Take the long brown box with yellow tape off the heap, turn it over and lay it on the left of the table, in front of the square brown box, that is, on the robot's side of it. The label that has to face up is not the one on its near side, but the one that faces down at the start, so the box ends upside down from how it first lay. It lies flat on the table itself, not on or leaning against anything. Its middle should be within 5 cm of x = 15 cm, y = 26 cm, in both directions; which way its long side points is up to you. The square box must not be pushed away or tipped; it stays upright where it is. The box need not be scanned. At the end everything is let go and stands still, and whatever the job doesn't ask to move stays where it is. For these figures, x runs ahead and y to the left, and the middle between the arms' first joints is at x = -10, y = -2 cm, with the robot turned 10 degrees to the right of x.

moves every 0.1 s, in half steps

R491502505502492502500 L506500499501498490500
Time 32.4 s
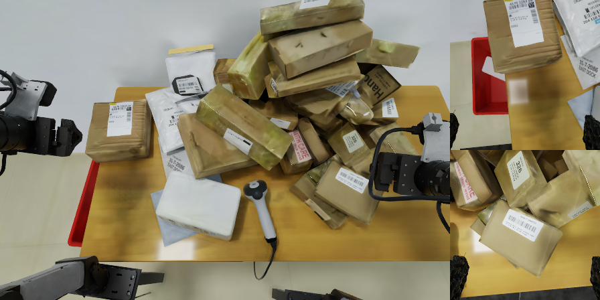C565 R589625294505588547600500491094 L417624311504588547599502488094

R483504508506486503500 L512502497499498480500
R470506516509476507500 L522502495500496466500
R458502521515466510500 L526504495500496456500
R449494527522460511500 L533504492501496447500
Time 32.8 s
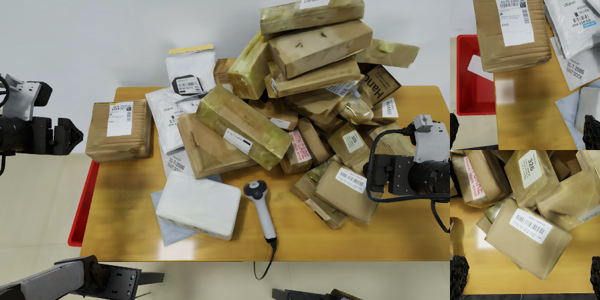C565 R586628295497588547600504499094 L418625311514588546599489491094

R443492527524456513500 L539500491503496443500
R441488528528454513500 L545492492505496443500
R439484526530452512500 L547484492509496442500
R437484526530452512500 L547480492511498442500
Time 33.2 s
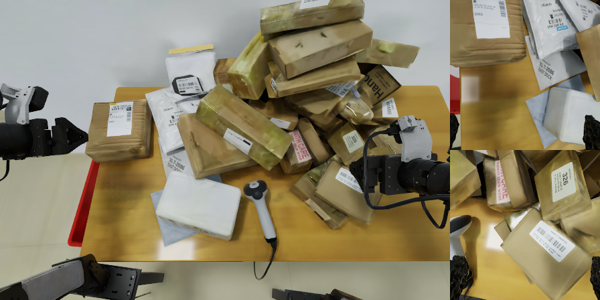C565 R580631299482584551598510517094 L422628310533583545593464496094

R435482526530450512500 L545478490511496440500
R435482526530450512500 L545476492511496440500
R435482526530450512500 L547476492511498440500
R435486526528452515500 L547474492511498440500
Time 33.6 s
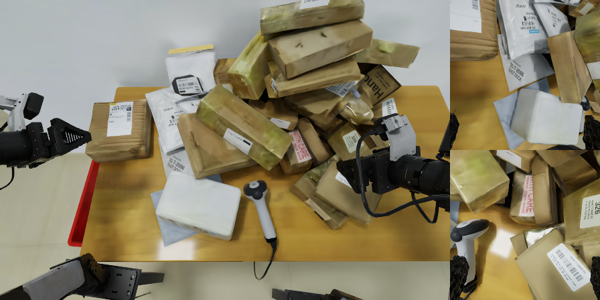C565 R573631302467578553592513538094 L426629309552571547581441501094

R437490526526452515500 L545472490513496440500
R437494526524452515500 L543470491513496440500
R437498528524452515500 L541470491513496442500
R437500528524450517500 L539468493513496442500
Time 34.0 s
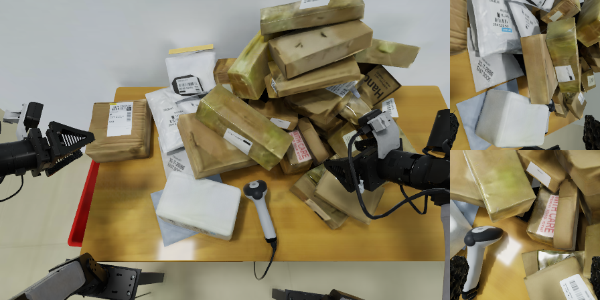C565 R565631305452571552581514557094 L430630308566556551563422504094

R437498526524450517500 L539468493513496440500
R439498526522452517500 L537466491513496440500
R437498524522452517500 L535464492513496440500
R433506529520456518500 L533462492513496440500
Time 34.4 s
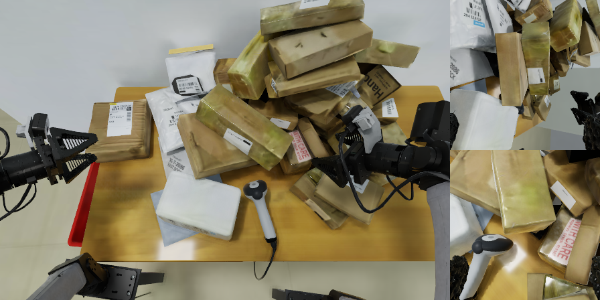C565 R558633310438564545567514573094 L435631307575536555539408506094

R430512533520460518500 L531460494513496442500
R432520537516470516500 L530458496513498442500
R439524540512478515500 L530454500513500446500
R457514530509486511500 L524450501513504462500
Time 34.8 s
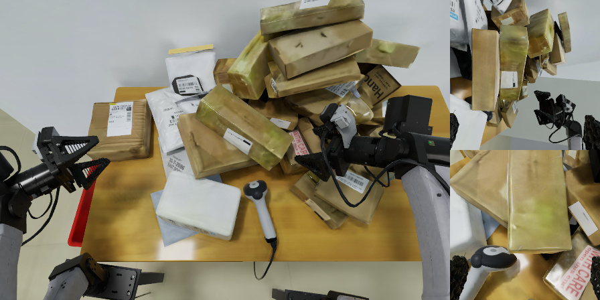C565 R549638315430560539556512582094 L438632306578516561513401509094

R463512529505492511500 L533444508515506472500
R467510526503496510500 L542446511516506480500
R465514525499496510500 L542456513514504484500
R472514520499496510500 L526462515513498488500
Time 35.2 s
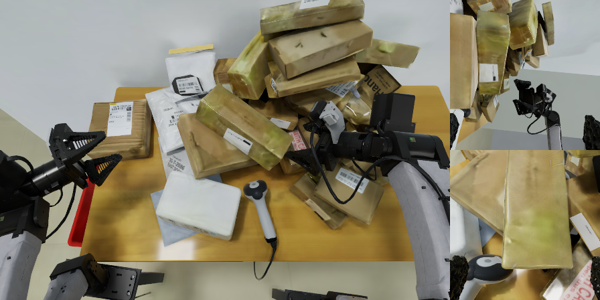C565 R545641318428558539554511583094 L444629308582505557502400506094

R478512517499498508500 L516466516511494495500
R482510514499498508500 L512474519510494497500
R479508513499498508500 L512482519506494499500
R479510511497498506500 L512486519506494499500
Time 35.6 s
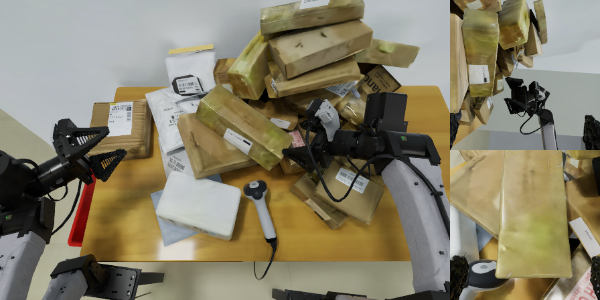C565 R544642320428557539554512583094 L447626309582502557500400504094

R481512508497496506500 L510486519506494501500
R481512510497496506500 L510486519506494501500
R485510508497498506500 L508486517506494501500
R487506506499498506500 L504482514508494501500
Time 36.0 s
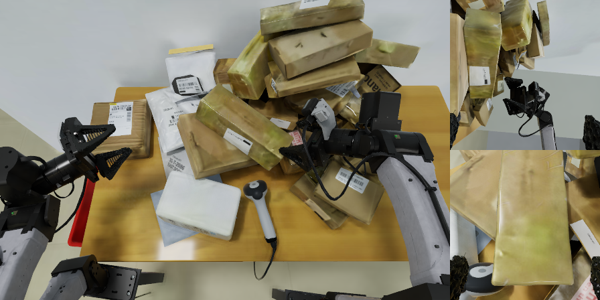C565 R543644322427557539554513583094 L449628311582503557499400506094

R488504502 L499480510508494501500
R488504502 L499480508508494501500
R488502500 L499480506508496501500
R488500500 L501480506508496503500
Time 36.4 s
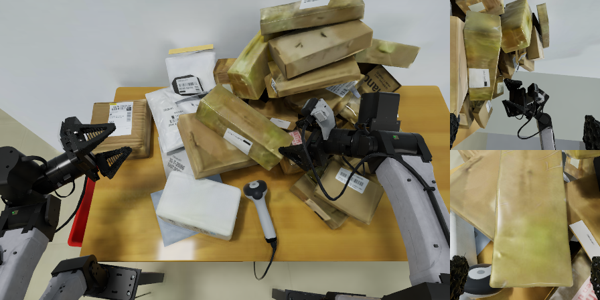C565 R542644322427556539554512583094 L449628311581503558499400506094

R490500499 L501480506508496503500
R490502497 L501480506508496503500
R490502497 L501480504508498503500
R490502497 L501480504508498503500
R490500497 L501480504508498503500
R490500499 L501480504508498503500
R490500499 L501480504508498503500
R492500499 L501480504508498503500
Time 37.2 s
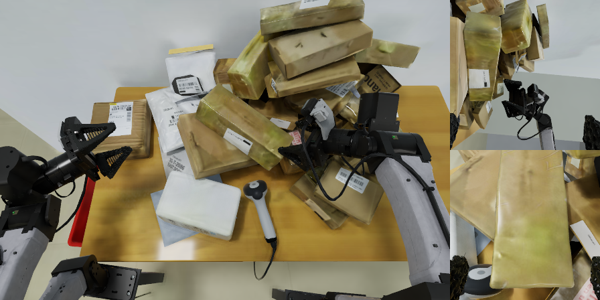C565 R542644322427556539554513583094 L449627312581503558499400506094

R492500499 L501480504508498503500
R492500499 L501482504508498501500
R492500499 L500490502506498501500
R492500499 L498494502
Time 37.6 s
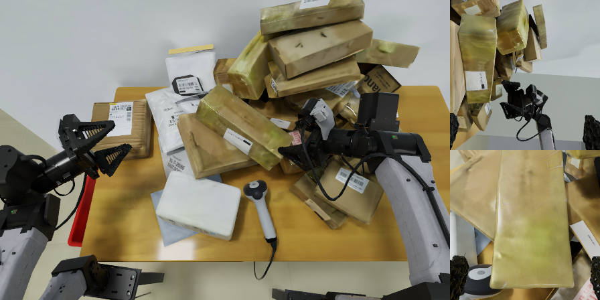C565 R542644322427556539554513583094 L449626312581502559500400504094

R492500499 L498494500
R492500499 L500494500
R496500499 L500494500
L500496500
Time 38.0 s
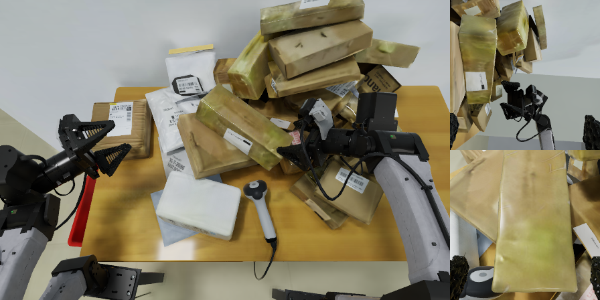C565 R541644322426555538553514584094 L449626312581502559500400504094

L500494500
L500494500
L500496500
L500494500
L500494500
R495510505498500500500 L500494500
R489520511496500502500 L500494500
R486530518 L500494500
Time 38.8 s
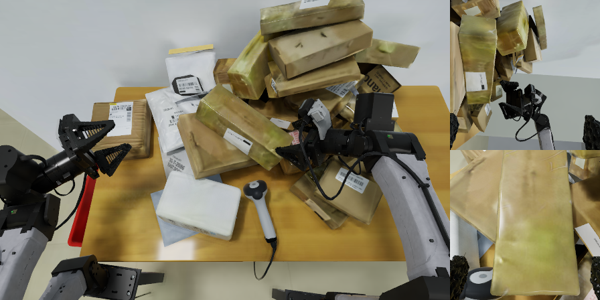C565 R541645322425555537553515584094 L449626312581502559500400504094

R484532520496500502500 L500496500
R484528520498500502500 L500496498
R483524522499502504500
R482524518
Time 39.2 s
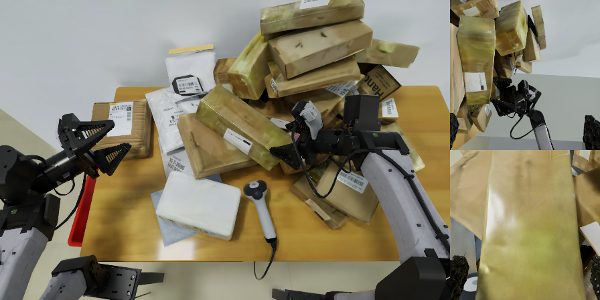C565 R538652325424555535552519583094 L449625312581501559500400503094

R482524514499500504500
R481524512499500504500
R479522513499500504500
R479522511499500504500
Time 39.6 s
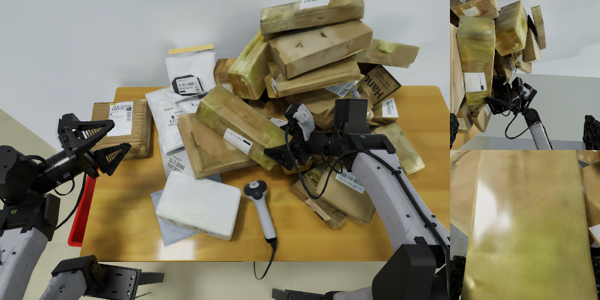C565 R535657326423554534552522583094 L449625312581501559500400503094

R479518511498500502500
R483514510
R489508509
R491508507500500502500
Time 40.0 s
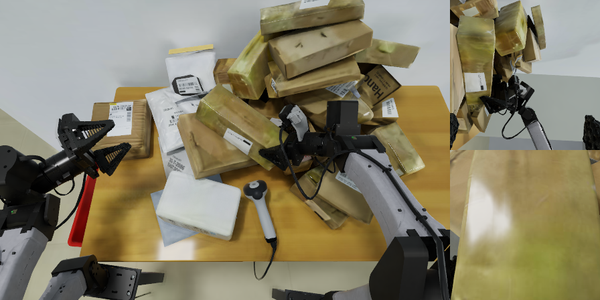C565 R532659327422554533551524583094 L449625312581501559500400502094

R491510507
R489514505
R487514506
R491510505500500500500
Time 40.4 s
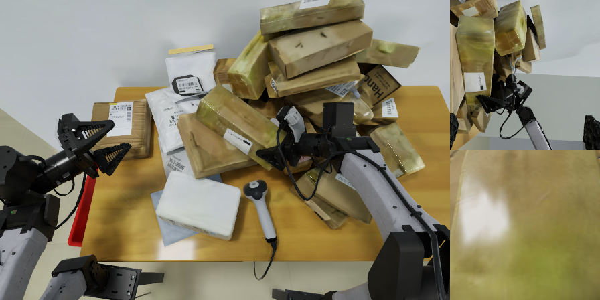C565 R531661327422553532551525583094 L449625312581501559500400502094

R495504507500500500460
R497502506500500500460
R497502504500500500460
R497502504500500500460
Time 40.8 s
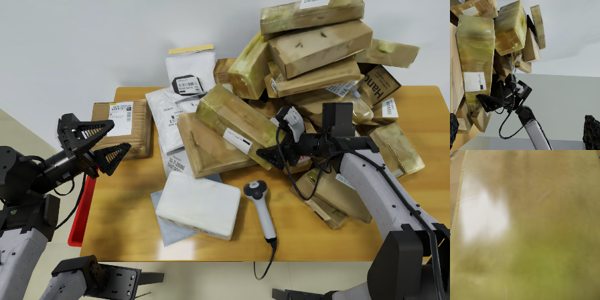C565 R531662327421553532550525583089 L449625312581501559500400502094

R497502504500500500460
R497502504
R497502504
R497502504
R497502504
R499502504
R499502504
R499502504
R499500504
R499500504
R499500504
R499500504
R499500504
R499500504
R494466499508498503490
R489432495515496506490
R484400488521492509490
R479366480526488515490
R476332457525484521490
R478338456525484521490
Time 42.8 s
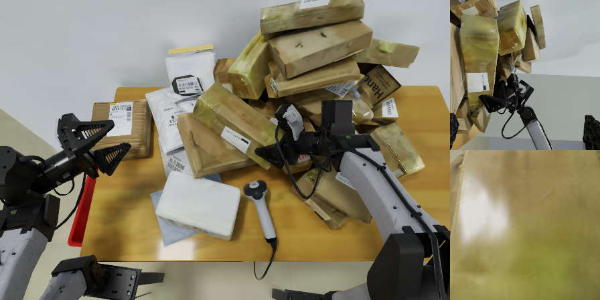C565 R529658326420552530549527583089 L449625312581501559500400502094

R485354462527486519490
R483344448525484523490
R484346421509484525490
R487356429511484523490
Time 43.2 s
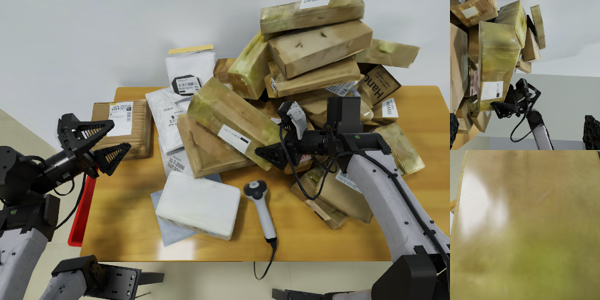C565 R527649321416548527545531584089 L449625312581501559500400502094

R489368443515486520490
R489370429509486523490
R485372415497488527490
R488376423501488524490
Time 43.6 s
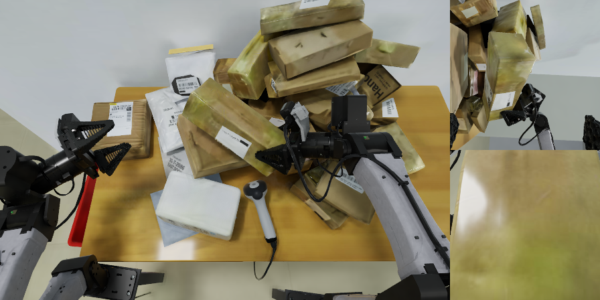C565 R526643316414546523542539582089 L449625312581501559500400502094

R484364417500488528490
R474368425498492532490
R464376426493496537490
R456384435493500539490
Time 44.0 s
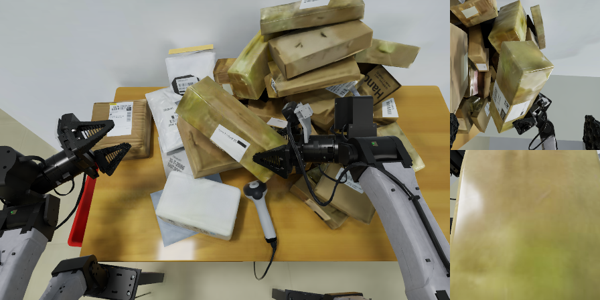C565 R523635309410540519539553575089 L449625312581501559500400502094

R453396449493504541490
R454402468495510541490
R457400479499514542490
R458392485503518542490
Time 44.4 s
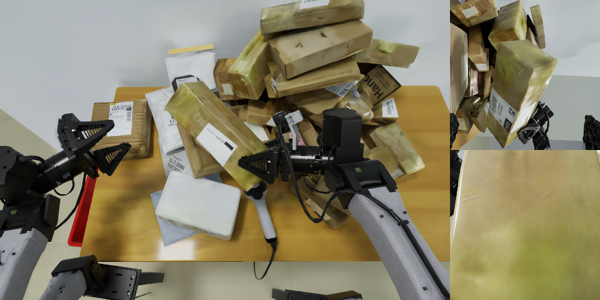C565 R514634304406530518535573559089 L449625312581501559500400502094

R461382491508522543490
R464376499509526543490
R468372502512530545490
R472368504512532547490
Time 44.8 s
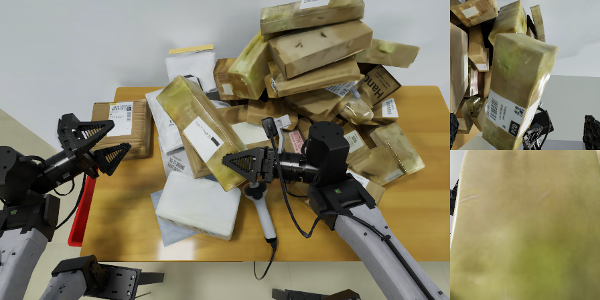C565 R506632302405521523529586542089 L449625312581501559500400502094

R474364503512534549490
R478360503512536551490
R480354504513538555490
R486352504513538555490
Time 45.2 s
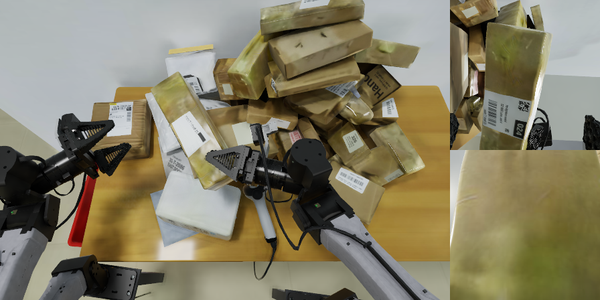C565 R497631301406513531520595523089 L449625312581501559500400502094

R503354506522534548490
R511354509524534545490
R519360510527532541490
R515364506527530541490
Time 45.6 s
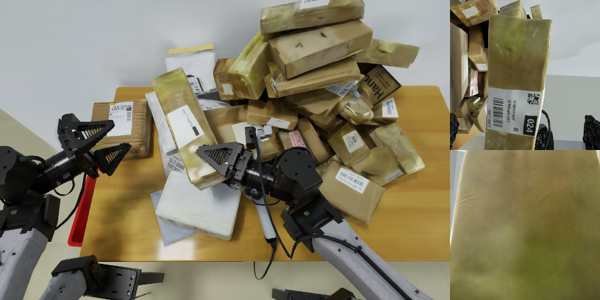C565 R492628302408507538512599511089 L449625312581501559500400502094

R514366502527528541490
R514368502527528541490
R517372504527528539490
R523376507531526534490
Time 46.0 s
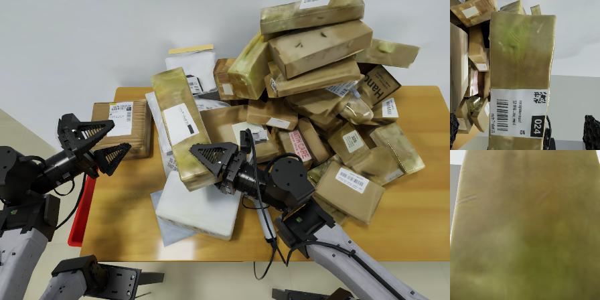C565 R489627301410504542506600504089 L449625312581501559500400502094

R525378509529526535490
R523382509527526535490
R521384507526524533490
R525386507530522530490
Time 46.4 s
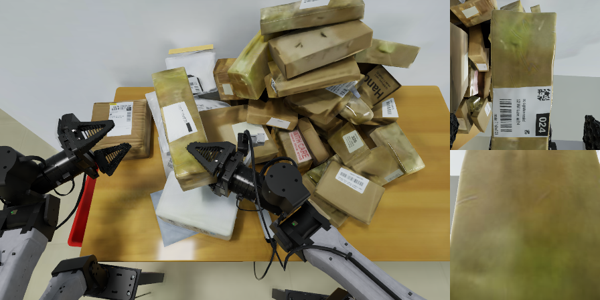C565 R487625301412502547501600498089 L449625312581501559500400502094

R529388508534520528490
R532388510537520525490
R531388508539518525490
R531388506539518523490
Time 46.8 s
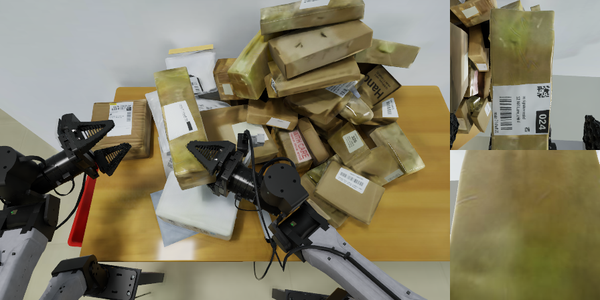C565 R487625301412501548500600497089 L449625312581501559500400502094

R531388504539516523490
R531388504537516524490
R531388504537516524490
R531388504539516523490
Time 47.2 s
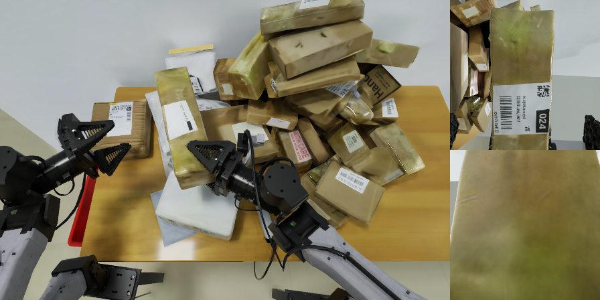C565 R487625301413501548500600497089 L449625312581501559500400502094

R531388504539516523490
R531388504539516523490
R531388504539516523490
R531388504539516523490
R500500500500500500490
R500500500500500500490
hold
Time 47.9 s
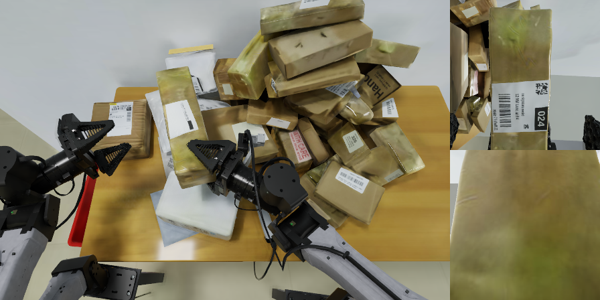C565 R487626302413502550500600496089 L449625312581501559500400502094

R502490498
R501480496506500503490
R501474496509500505490
R501474496509500505490
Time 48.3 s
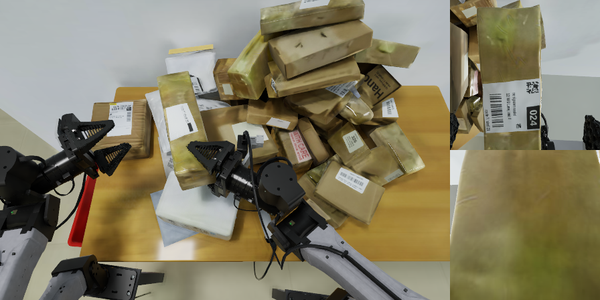C565 R487628302413505549502600493089 L449625312581501559500400502094

R504472498511500507490
R504472498511500507490
R504470498511500507490
R504470498511500507490
R504468498511500507490
R504470498511500507490
R502474498509500505490 L518504516498498500500
R501480496507500505490 L536508530
R501480496507500505490 L550512546498494498500
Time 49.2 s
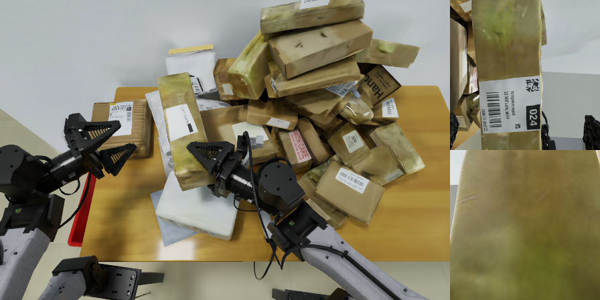C565 R487629302413506549502600493089 L452625312582501558500400502094

R502478498507500505490 L548510558498488498500
R504476498509500505490 L525504553500484500500
R504476498509500505490 L519498552500482500500
R504474498509500505490 L516484546506482499500
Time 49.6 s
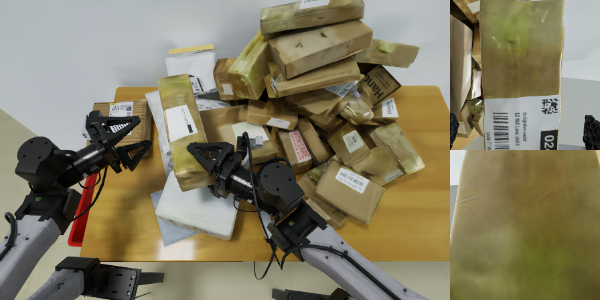C565 R487629302413506549502600492089 L460631318581505559501400508094

R504474498509500505490 L524484545506486499500
R504474498509500505490 L518480544506488497500
R504472498511500505490 L513472541508488497500
R504472498511500505490 L510466535510490497500
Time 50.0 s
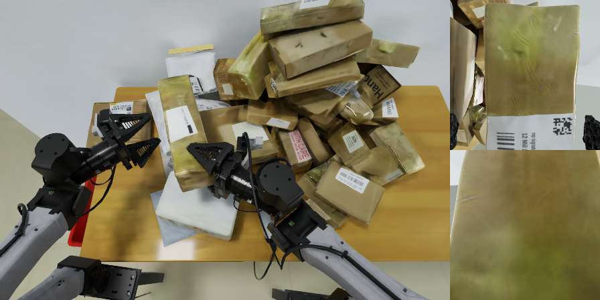C565 R487630302413507549503600491089 L464633321579507561501400509094

R504470498511500507490 L512464533510492497500
R504470498511500507490 L512466531508492497500
R504470498511500507490 L514470530508492497500
R504470498511500507490 L514470529506492497500
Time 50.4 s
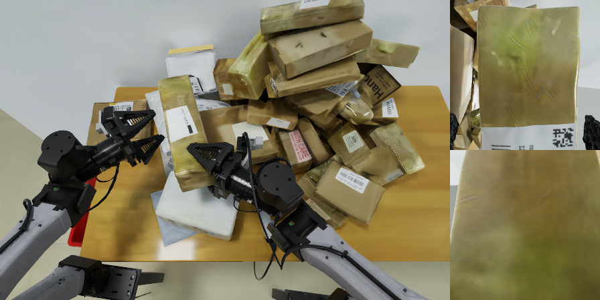C565 R487630302413507549503600491089 L466633323578507562501400509094

R504470498511500507490 L509470527505494495500
R504470498511500507490 L505468524507494495500
R502472498511500507490 L503468520507494495500
R502472498511500505490 L502470518508496497500
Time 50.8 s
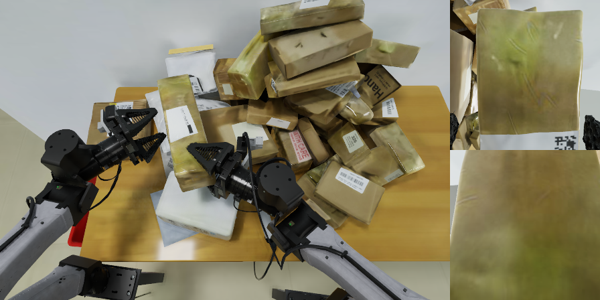C565 R487629302413506549503600492089 L467633324577506563501400508094

R502474498509500505490 L502470516506496497500
R502476498509500505490 L502472516506496497500
R502476498509500505490 L502472516506496497500
R502476500509500505490 L502472516506498497500
R502476498509500505490 L504472516506498497500
R502478498508500503490 L504472516506498497500
R502478498508500503490 L504472516506498497500
R502478498508500503490 L504472516506498497500
R502478498508500503490 L504472516506498497500
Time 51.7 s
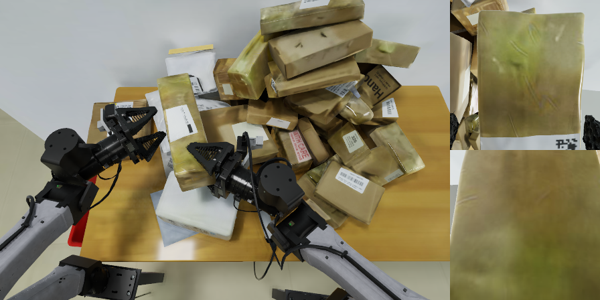C565 R487629302413506549502600492089 L467632325577506564501400508094

R502478498508500503490 L503476512506498497500
R502478498508500503490 L501484506
R502478498506500503490 L501492504
R502480498506500503490 L499496504
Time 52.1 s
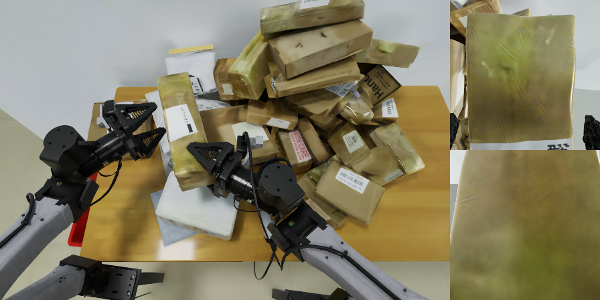C565 R487629302413505549502600493089 L467630326577504564500400506094

R502482500504500503490 L501496504
R502484498 L500496502
R502484498 L498496502
R502486498 L500496502
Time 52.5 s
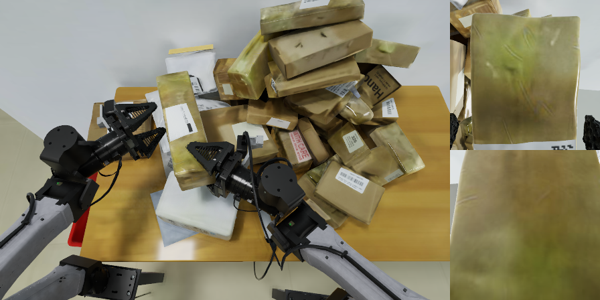C565 R487628302413504549502600494089 L467630326577504564500400506094

R502486498 L500496502
R502486498 L500496502
R502486500 L500496502
R502486498 L500496502
R502486498 L500496502
R502486500 L500496502
R502486500
R502486498
R502486498
R502486500
R502486500
R502486498 L508500497
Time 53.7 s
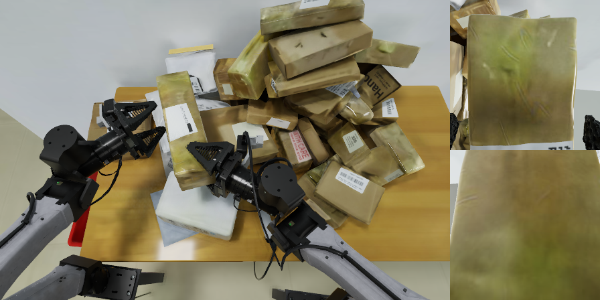C565 R487628302413504549502600494089 L467629326576503564500400506094

R502486498 L516500496
R502486500 L522500495
R502486500 L518500496
R502486498 L514500498
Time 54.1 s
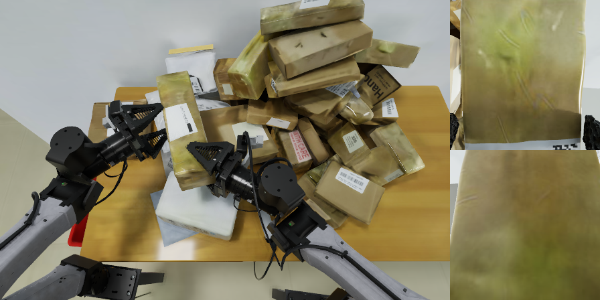C565 R487628302413504549501600494089 L471629325577504563500400506094

R502486500 L508500501
R502486498 L508500499
R502486498 L510500499
R502486500 L512500497
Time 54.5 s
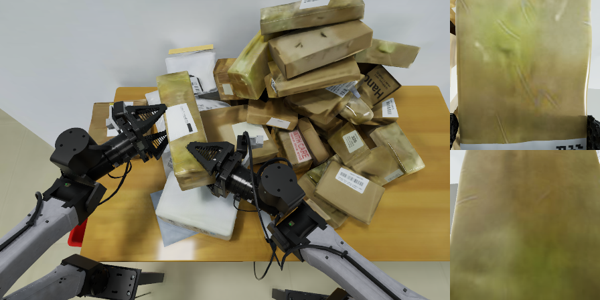C565 R487628302413504549501600494089 L473630325577504564500400506094

R502486498 L508500499
R502488498
R502486500
R502486498
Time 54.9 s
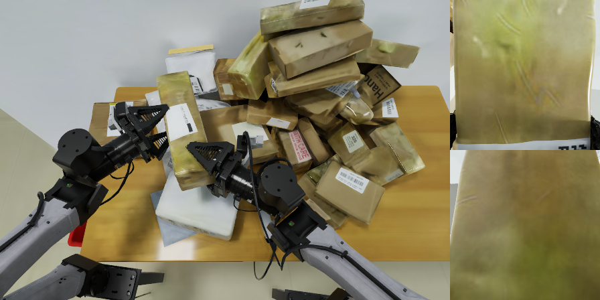C565 R487628302413504549501600494089 L474630325577504564500400506094

R502486498
R502488500
R502488498
R502486498
R502488500
R502488498
R502488498
R502488498
R502488500
R502488498 L511500495
R502488498 L523500491
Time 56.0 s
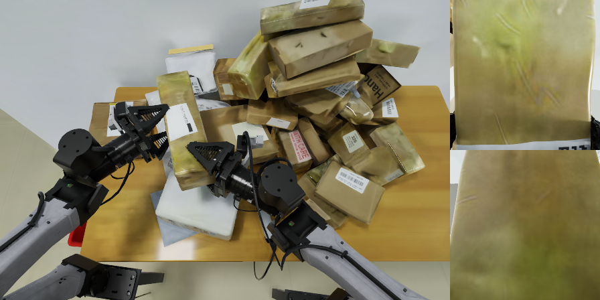C565 R487628302413504549501600494089 L475629324577504564500400505094

R502488498 L536500483
R502488498 L540500483
R504488499 L531500488
R502488500 L521500493
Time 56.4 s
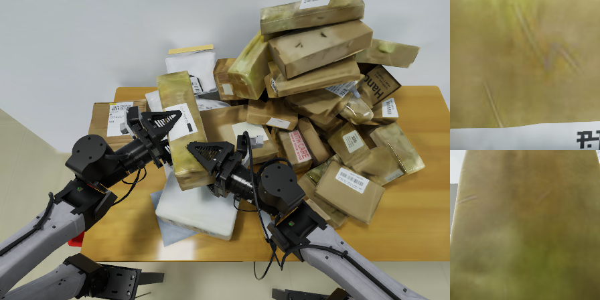C565 R487628302413504549501600494089 L482629321578504563500400505094

R502488500 L508502499500494500460
R502488500 L500502502500494500460
R502488500 L498506500498496502460
R502488500 L498506500498496502460
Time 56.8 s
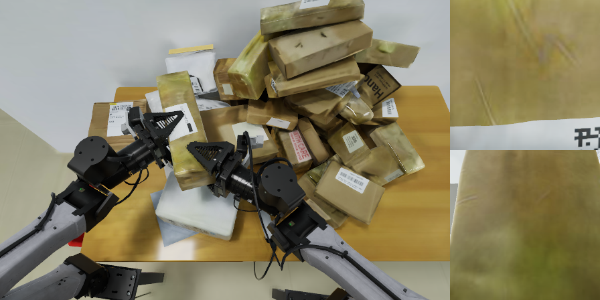C565 R487628302413504549501600494089 L482629321577503563500400504089

R502488500 L498506500498496502460
R502488500 L498506500
R502488500 L498506500
R502488500502500502514 L498506500
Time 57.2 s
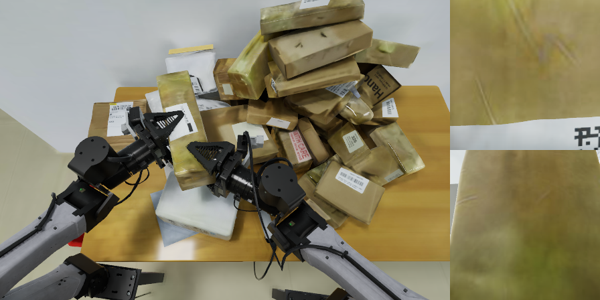C565 R487628302413504549501600494089 L482629321577502564500400504089

R502490498502500502507 L498506500
R502490498502500502506 L498508500
R500494500 L498506498
R500496500 L498506498
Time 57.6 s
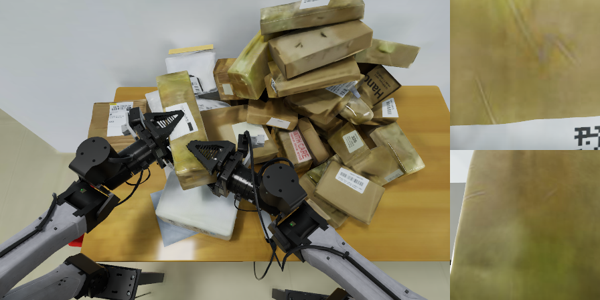C565 R487627302413503549502600496095 L482629321576503565499400505089

R500496500 L498506498
R500496500 L488506503
R500496500 L477506509
R500496500 L456504518
L438500522
L419492528
L414484523503504506490
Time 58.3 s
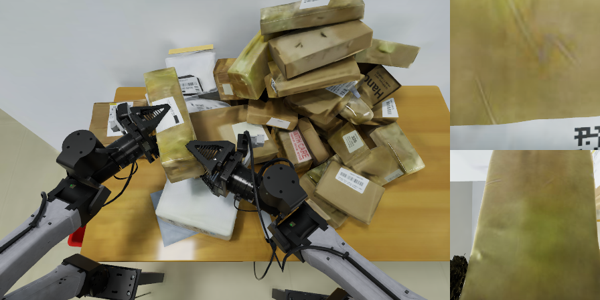C565 R487626302413502549501600497095 L475629325575504566497400508089

R511504493496500501460 L417476513505508505490
R525508487496500499460 L422466504509512505490
R542512479496500497475 L432480486509512521490
R561516474495502495475 L427496481509504537490
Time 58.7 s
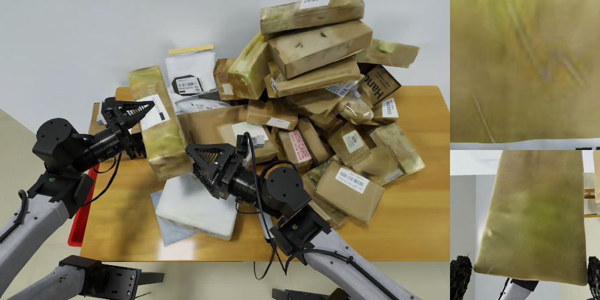C565 R487623298411498545497600498089 L468626323582506556499401512089

R578524478494506485500 L417516482509494551490
R590536491495512474509 L404542494506484564490
R592552509495518464514 L390572508505476574490
R596562522496524456505 L379598515504472582490
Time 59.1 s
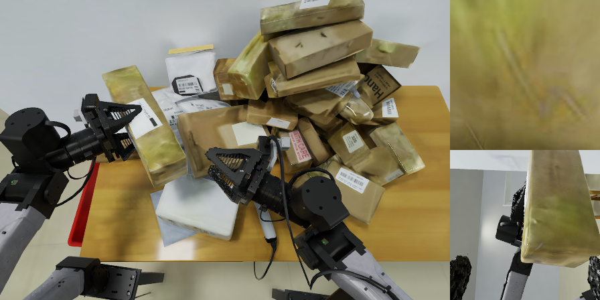C565 R500612293412492547496599509092 L457626321577523560521403510090

R560586511486514451500 L417588480493492573490
R524634515466506442500 L461548450496516563490
R511654521457504445500 L479512458503520542490
R504648518456500455500 L489496473507516521490
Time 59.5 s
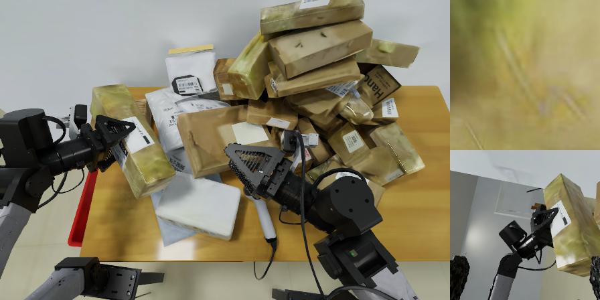C565 R506609294415498552508598516094 L449637316565550558550415517090

R509636509460500457500 L485500474503514524490
R521624505464500452500 L476502469502514532490
R529614504465502450500 L467500464503516540490
R532612500467502448500 L463506460502516544490
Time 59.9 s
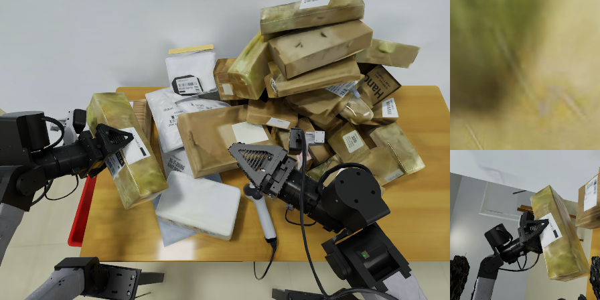C565 R510609295417507555519597517094 L445640312556563554566427516090

R534622496465500446500 L462514458498516547490
R534630496461500444500 L462518456496514547490
R536630495461500444500 L462516456496514547490
R535628492461500444500 L462514456496514547490
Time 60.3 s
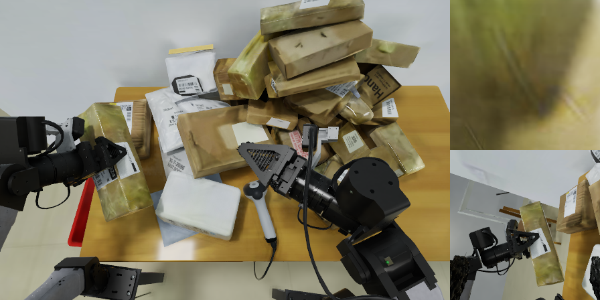C565 R515609295421517558534592520094 L437646306539579548584448517090

R537628491461502444500 L466510454496516547490
R539630491459502445500 L466508454498516547490
R543630492459504445500 L464506454500514546490
R548630494459506445500 L462508454500512548490
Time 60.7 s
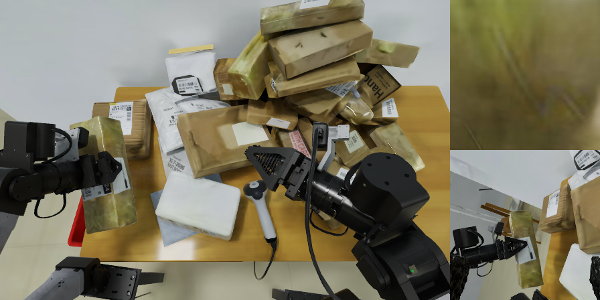C565 R520608294425527560548585522094 L432650300520588543596473512090

R548632494457508445500 L460528455498510547490
R548632496457508445500 L458554455496508545490
R538632497454506453500 L465552464494504531490
R538634497454506455500 L473562475495502521490
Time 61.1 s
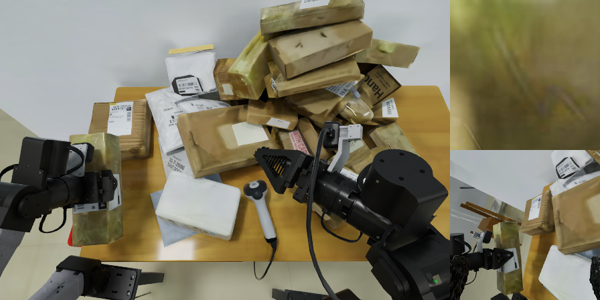C565 R524608293430534563558578523094 L427656294503592540599493507090

R538632495454506455500 L480564488500502512490
R536626495454506457500 L489564493503502508490
R540620495456506457500 L494566501506502503490
R544622494456506455500 L498564512512502498490
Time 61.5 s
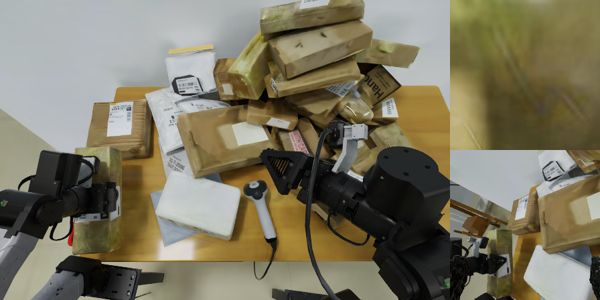C565 R528609294436541566568570522094 L424669290497593535600501507090

R539624493455506459500 L500554512512502497490
R541622491454506455500 L500558512512500497490
R543622489454508453500 L500562518513500494490
R539620489455506459500 L500546518513500494490
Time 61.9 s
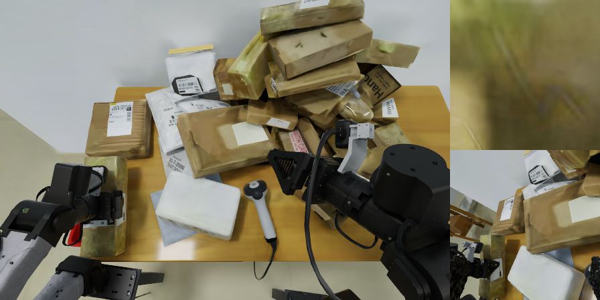C565 R532609294443546568575562521094 L424680289496593536600502505089

R543620487454508457500 L500534518511498495490
R547620486454508455500 L502534514509498495490
R553614485456508451500 L501540510507498493490
R555614485455508449500 L503544508505498493490
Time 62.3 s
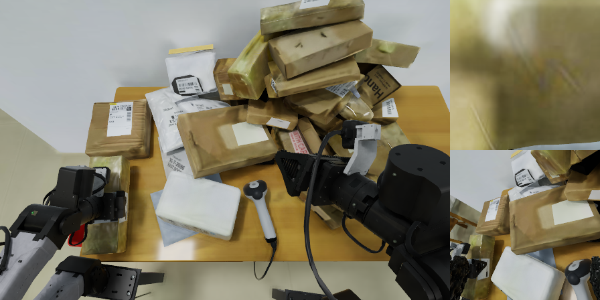C565 R537609294451550571583553520094 L424684291496592540600502505089

R557618485455508449500 L502548502503498494490
R558620483455508447500 L504552498
R560618482455508447500 L501544494
R560614480455508447500 L500534488496500497490
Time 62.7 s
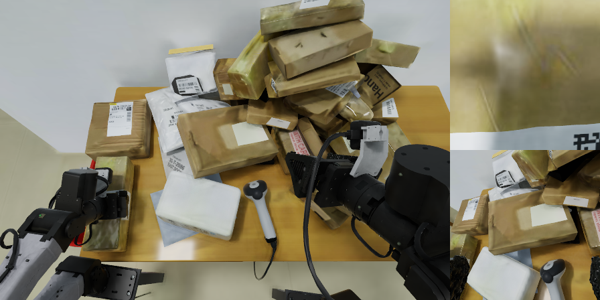C565 R542609294462555574590539518094 L424688293497590543600501506089

R560612480455510447500 L500528486494500497490
R562612480453510447500 L500524486492500497490
R570612479451510448500 L500524486492500497514
R576610480451510448500 L500524486492500497507
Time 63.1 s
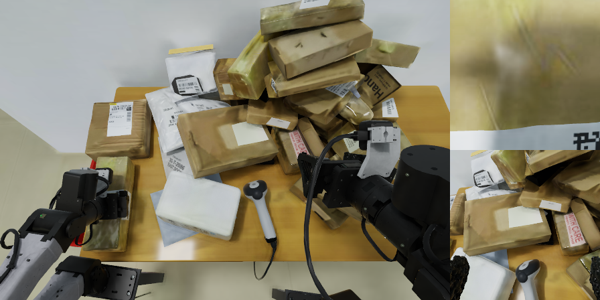C565 R549609294474558577596525513094 L424688293497590543600501506091

R588612481447512450500 L500522486494500497506
R596612480444512455500 L500522486494500497500
R600612479441512461500 L500500482491500495500
R596612476437510468500 L499478480491500495500
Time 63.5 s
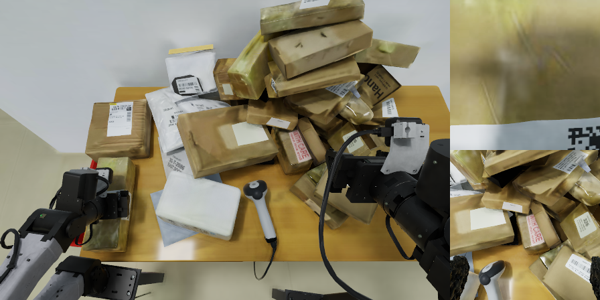C565 R561610296490561578599511504094 L424688293497590544600501505093

R588612475435506478500 L501450478491500495500
R579612474432502488500 L501428478493500495500
R567612473431500497500 L501422474491500495500
R553612471432498503500 L502426466485500496500
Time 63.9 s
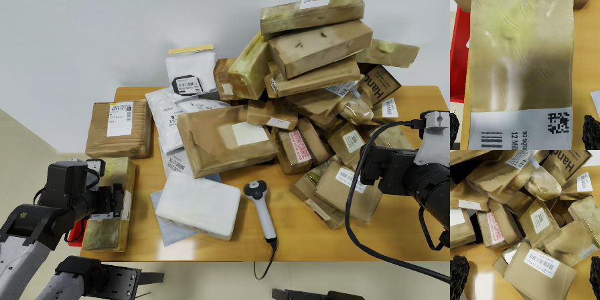C565 R580611298506568573600499492094 L424674295497588547600500505093

R528608468437494508500 L501450462481500496500
R516606466439494512500 L501458462481500496500
R510602465441494513500 L499470462479498497500
R508600467443496515500 L500470466481498496500
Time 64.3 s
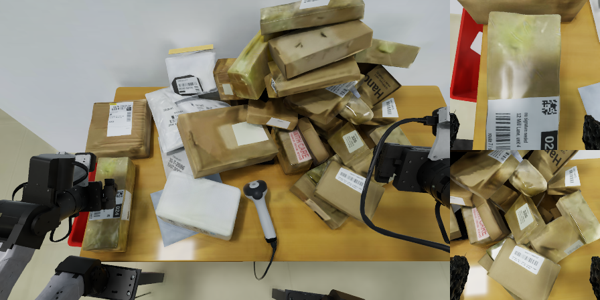C565 R586612298509571570599496491094 L424663294497588548600500506093

R504602467444496517500 L500474472483498496500
R498602466446496519500 L502488471483498496500
R495600464446496519500 L503494473483498496500
R493598465446496519500 L503496473485498496500
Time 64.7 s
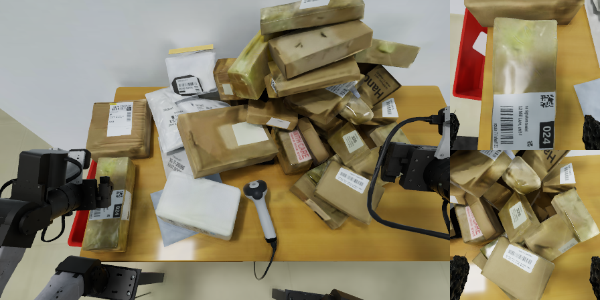C565 R589612298510572569599495490094 L424658293497588547600501506093

R494598467446496519500 L503494477485498496500
R494600467446496521500 L503494479485498496500
R494600467446496521500 L504494481487498496500
R492598465448498521500 L503496479487498496500
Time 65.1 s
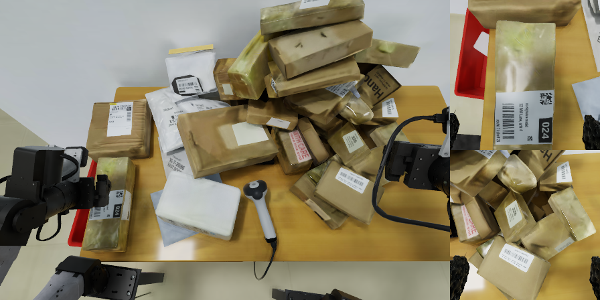C565 R591613298511573567599495490094 L423655293497589546600501506093

R488598465448496521500 L503500479487498496500
R485598464448496523500 L503506479487498496500
R485598464450496522500 L504510481487498496500
R484596466450498522500 L504512481487498496500
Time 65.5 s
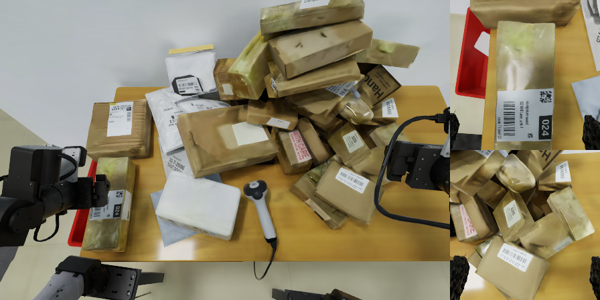C565 R591613298511573567599495490094 L423654293496589546600501506093

R482596466450496522500 L504512483487498496500
R482596466450496522500 L504512483487498494500
R482596466450498522500 L504510483489498493500
R482596466450498522500 L504510483489498493500
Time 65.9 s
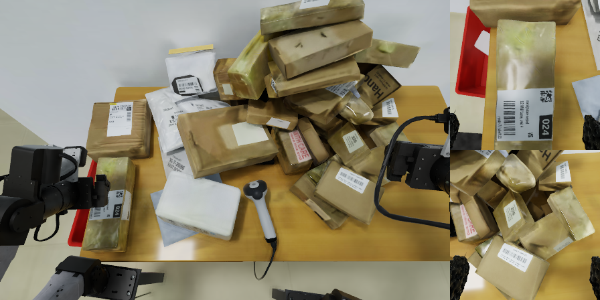C565 R591613298511573567599495490094 L423654292496589545600501506093

R484596466450498522500 L504508483489500495500
R482598466450498522500 L506508483489500495500
R482596466450498522500 L504510483489498493500
R482598466450498522500 L504508483489498493500
R482596466450498522500 L504510483489498493500
R484596466450498522500 L504510483489498493500
R500500500500500500500 L500500500500500500500
hold
R500508498
R497540490481500506500
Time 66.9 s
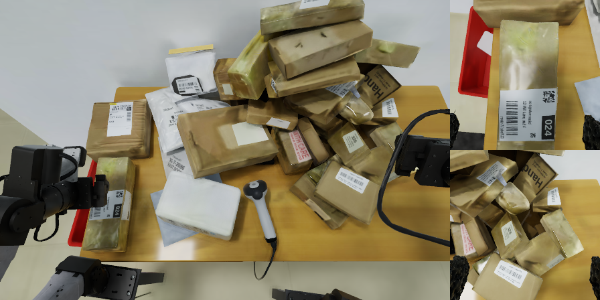C565 R592603299515562577599491489094 L423654292495589545600503506093

R497570492469500512500 L504504499
R497584494464500515500 L504502499
R497586494464500515500 L504502499
R497586492464500515500 L504502499
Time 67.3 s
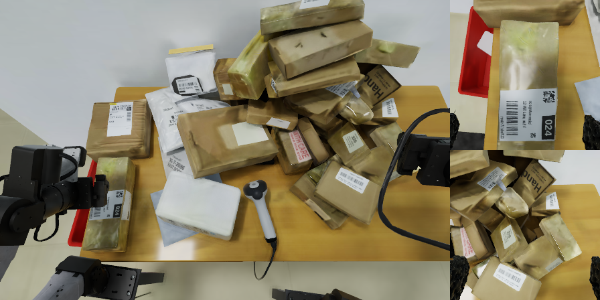C565 R592602299515561578599490488094 L423654292495589545600503506094

R497586492464500515500 L504502499
R497586492462500515500 L504502499
R497588492462500515500 L504502499
R497588492462500515500 L504502499
R497588492462500515500 L504502499
R497588492462500515500 L506500499
R497588492462500515500 L506500499
R497586490464500515500
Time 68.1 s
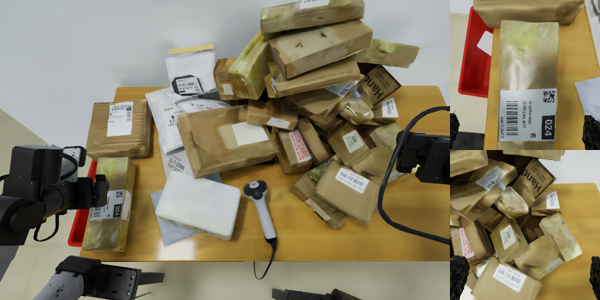C565 R592604301515563577599491489094 L423654292495589545600503506094

R494578485466500514500
R491564475471500512500
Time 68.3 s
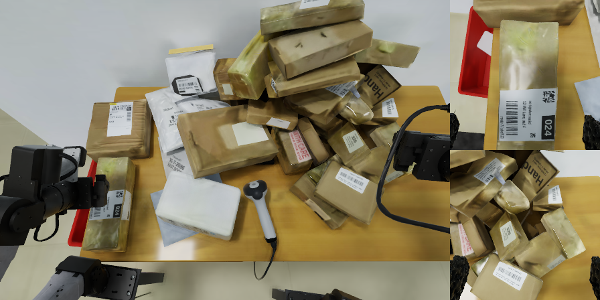C565 R593606302514565575599492489094 L423654292495589545600503506094

done
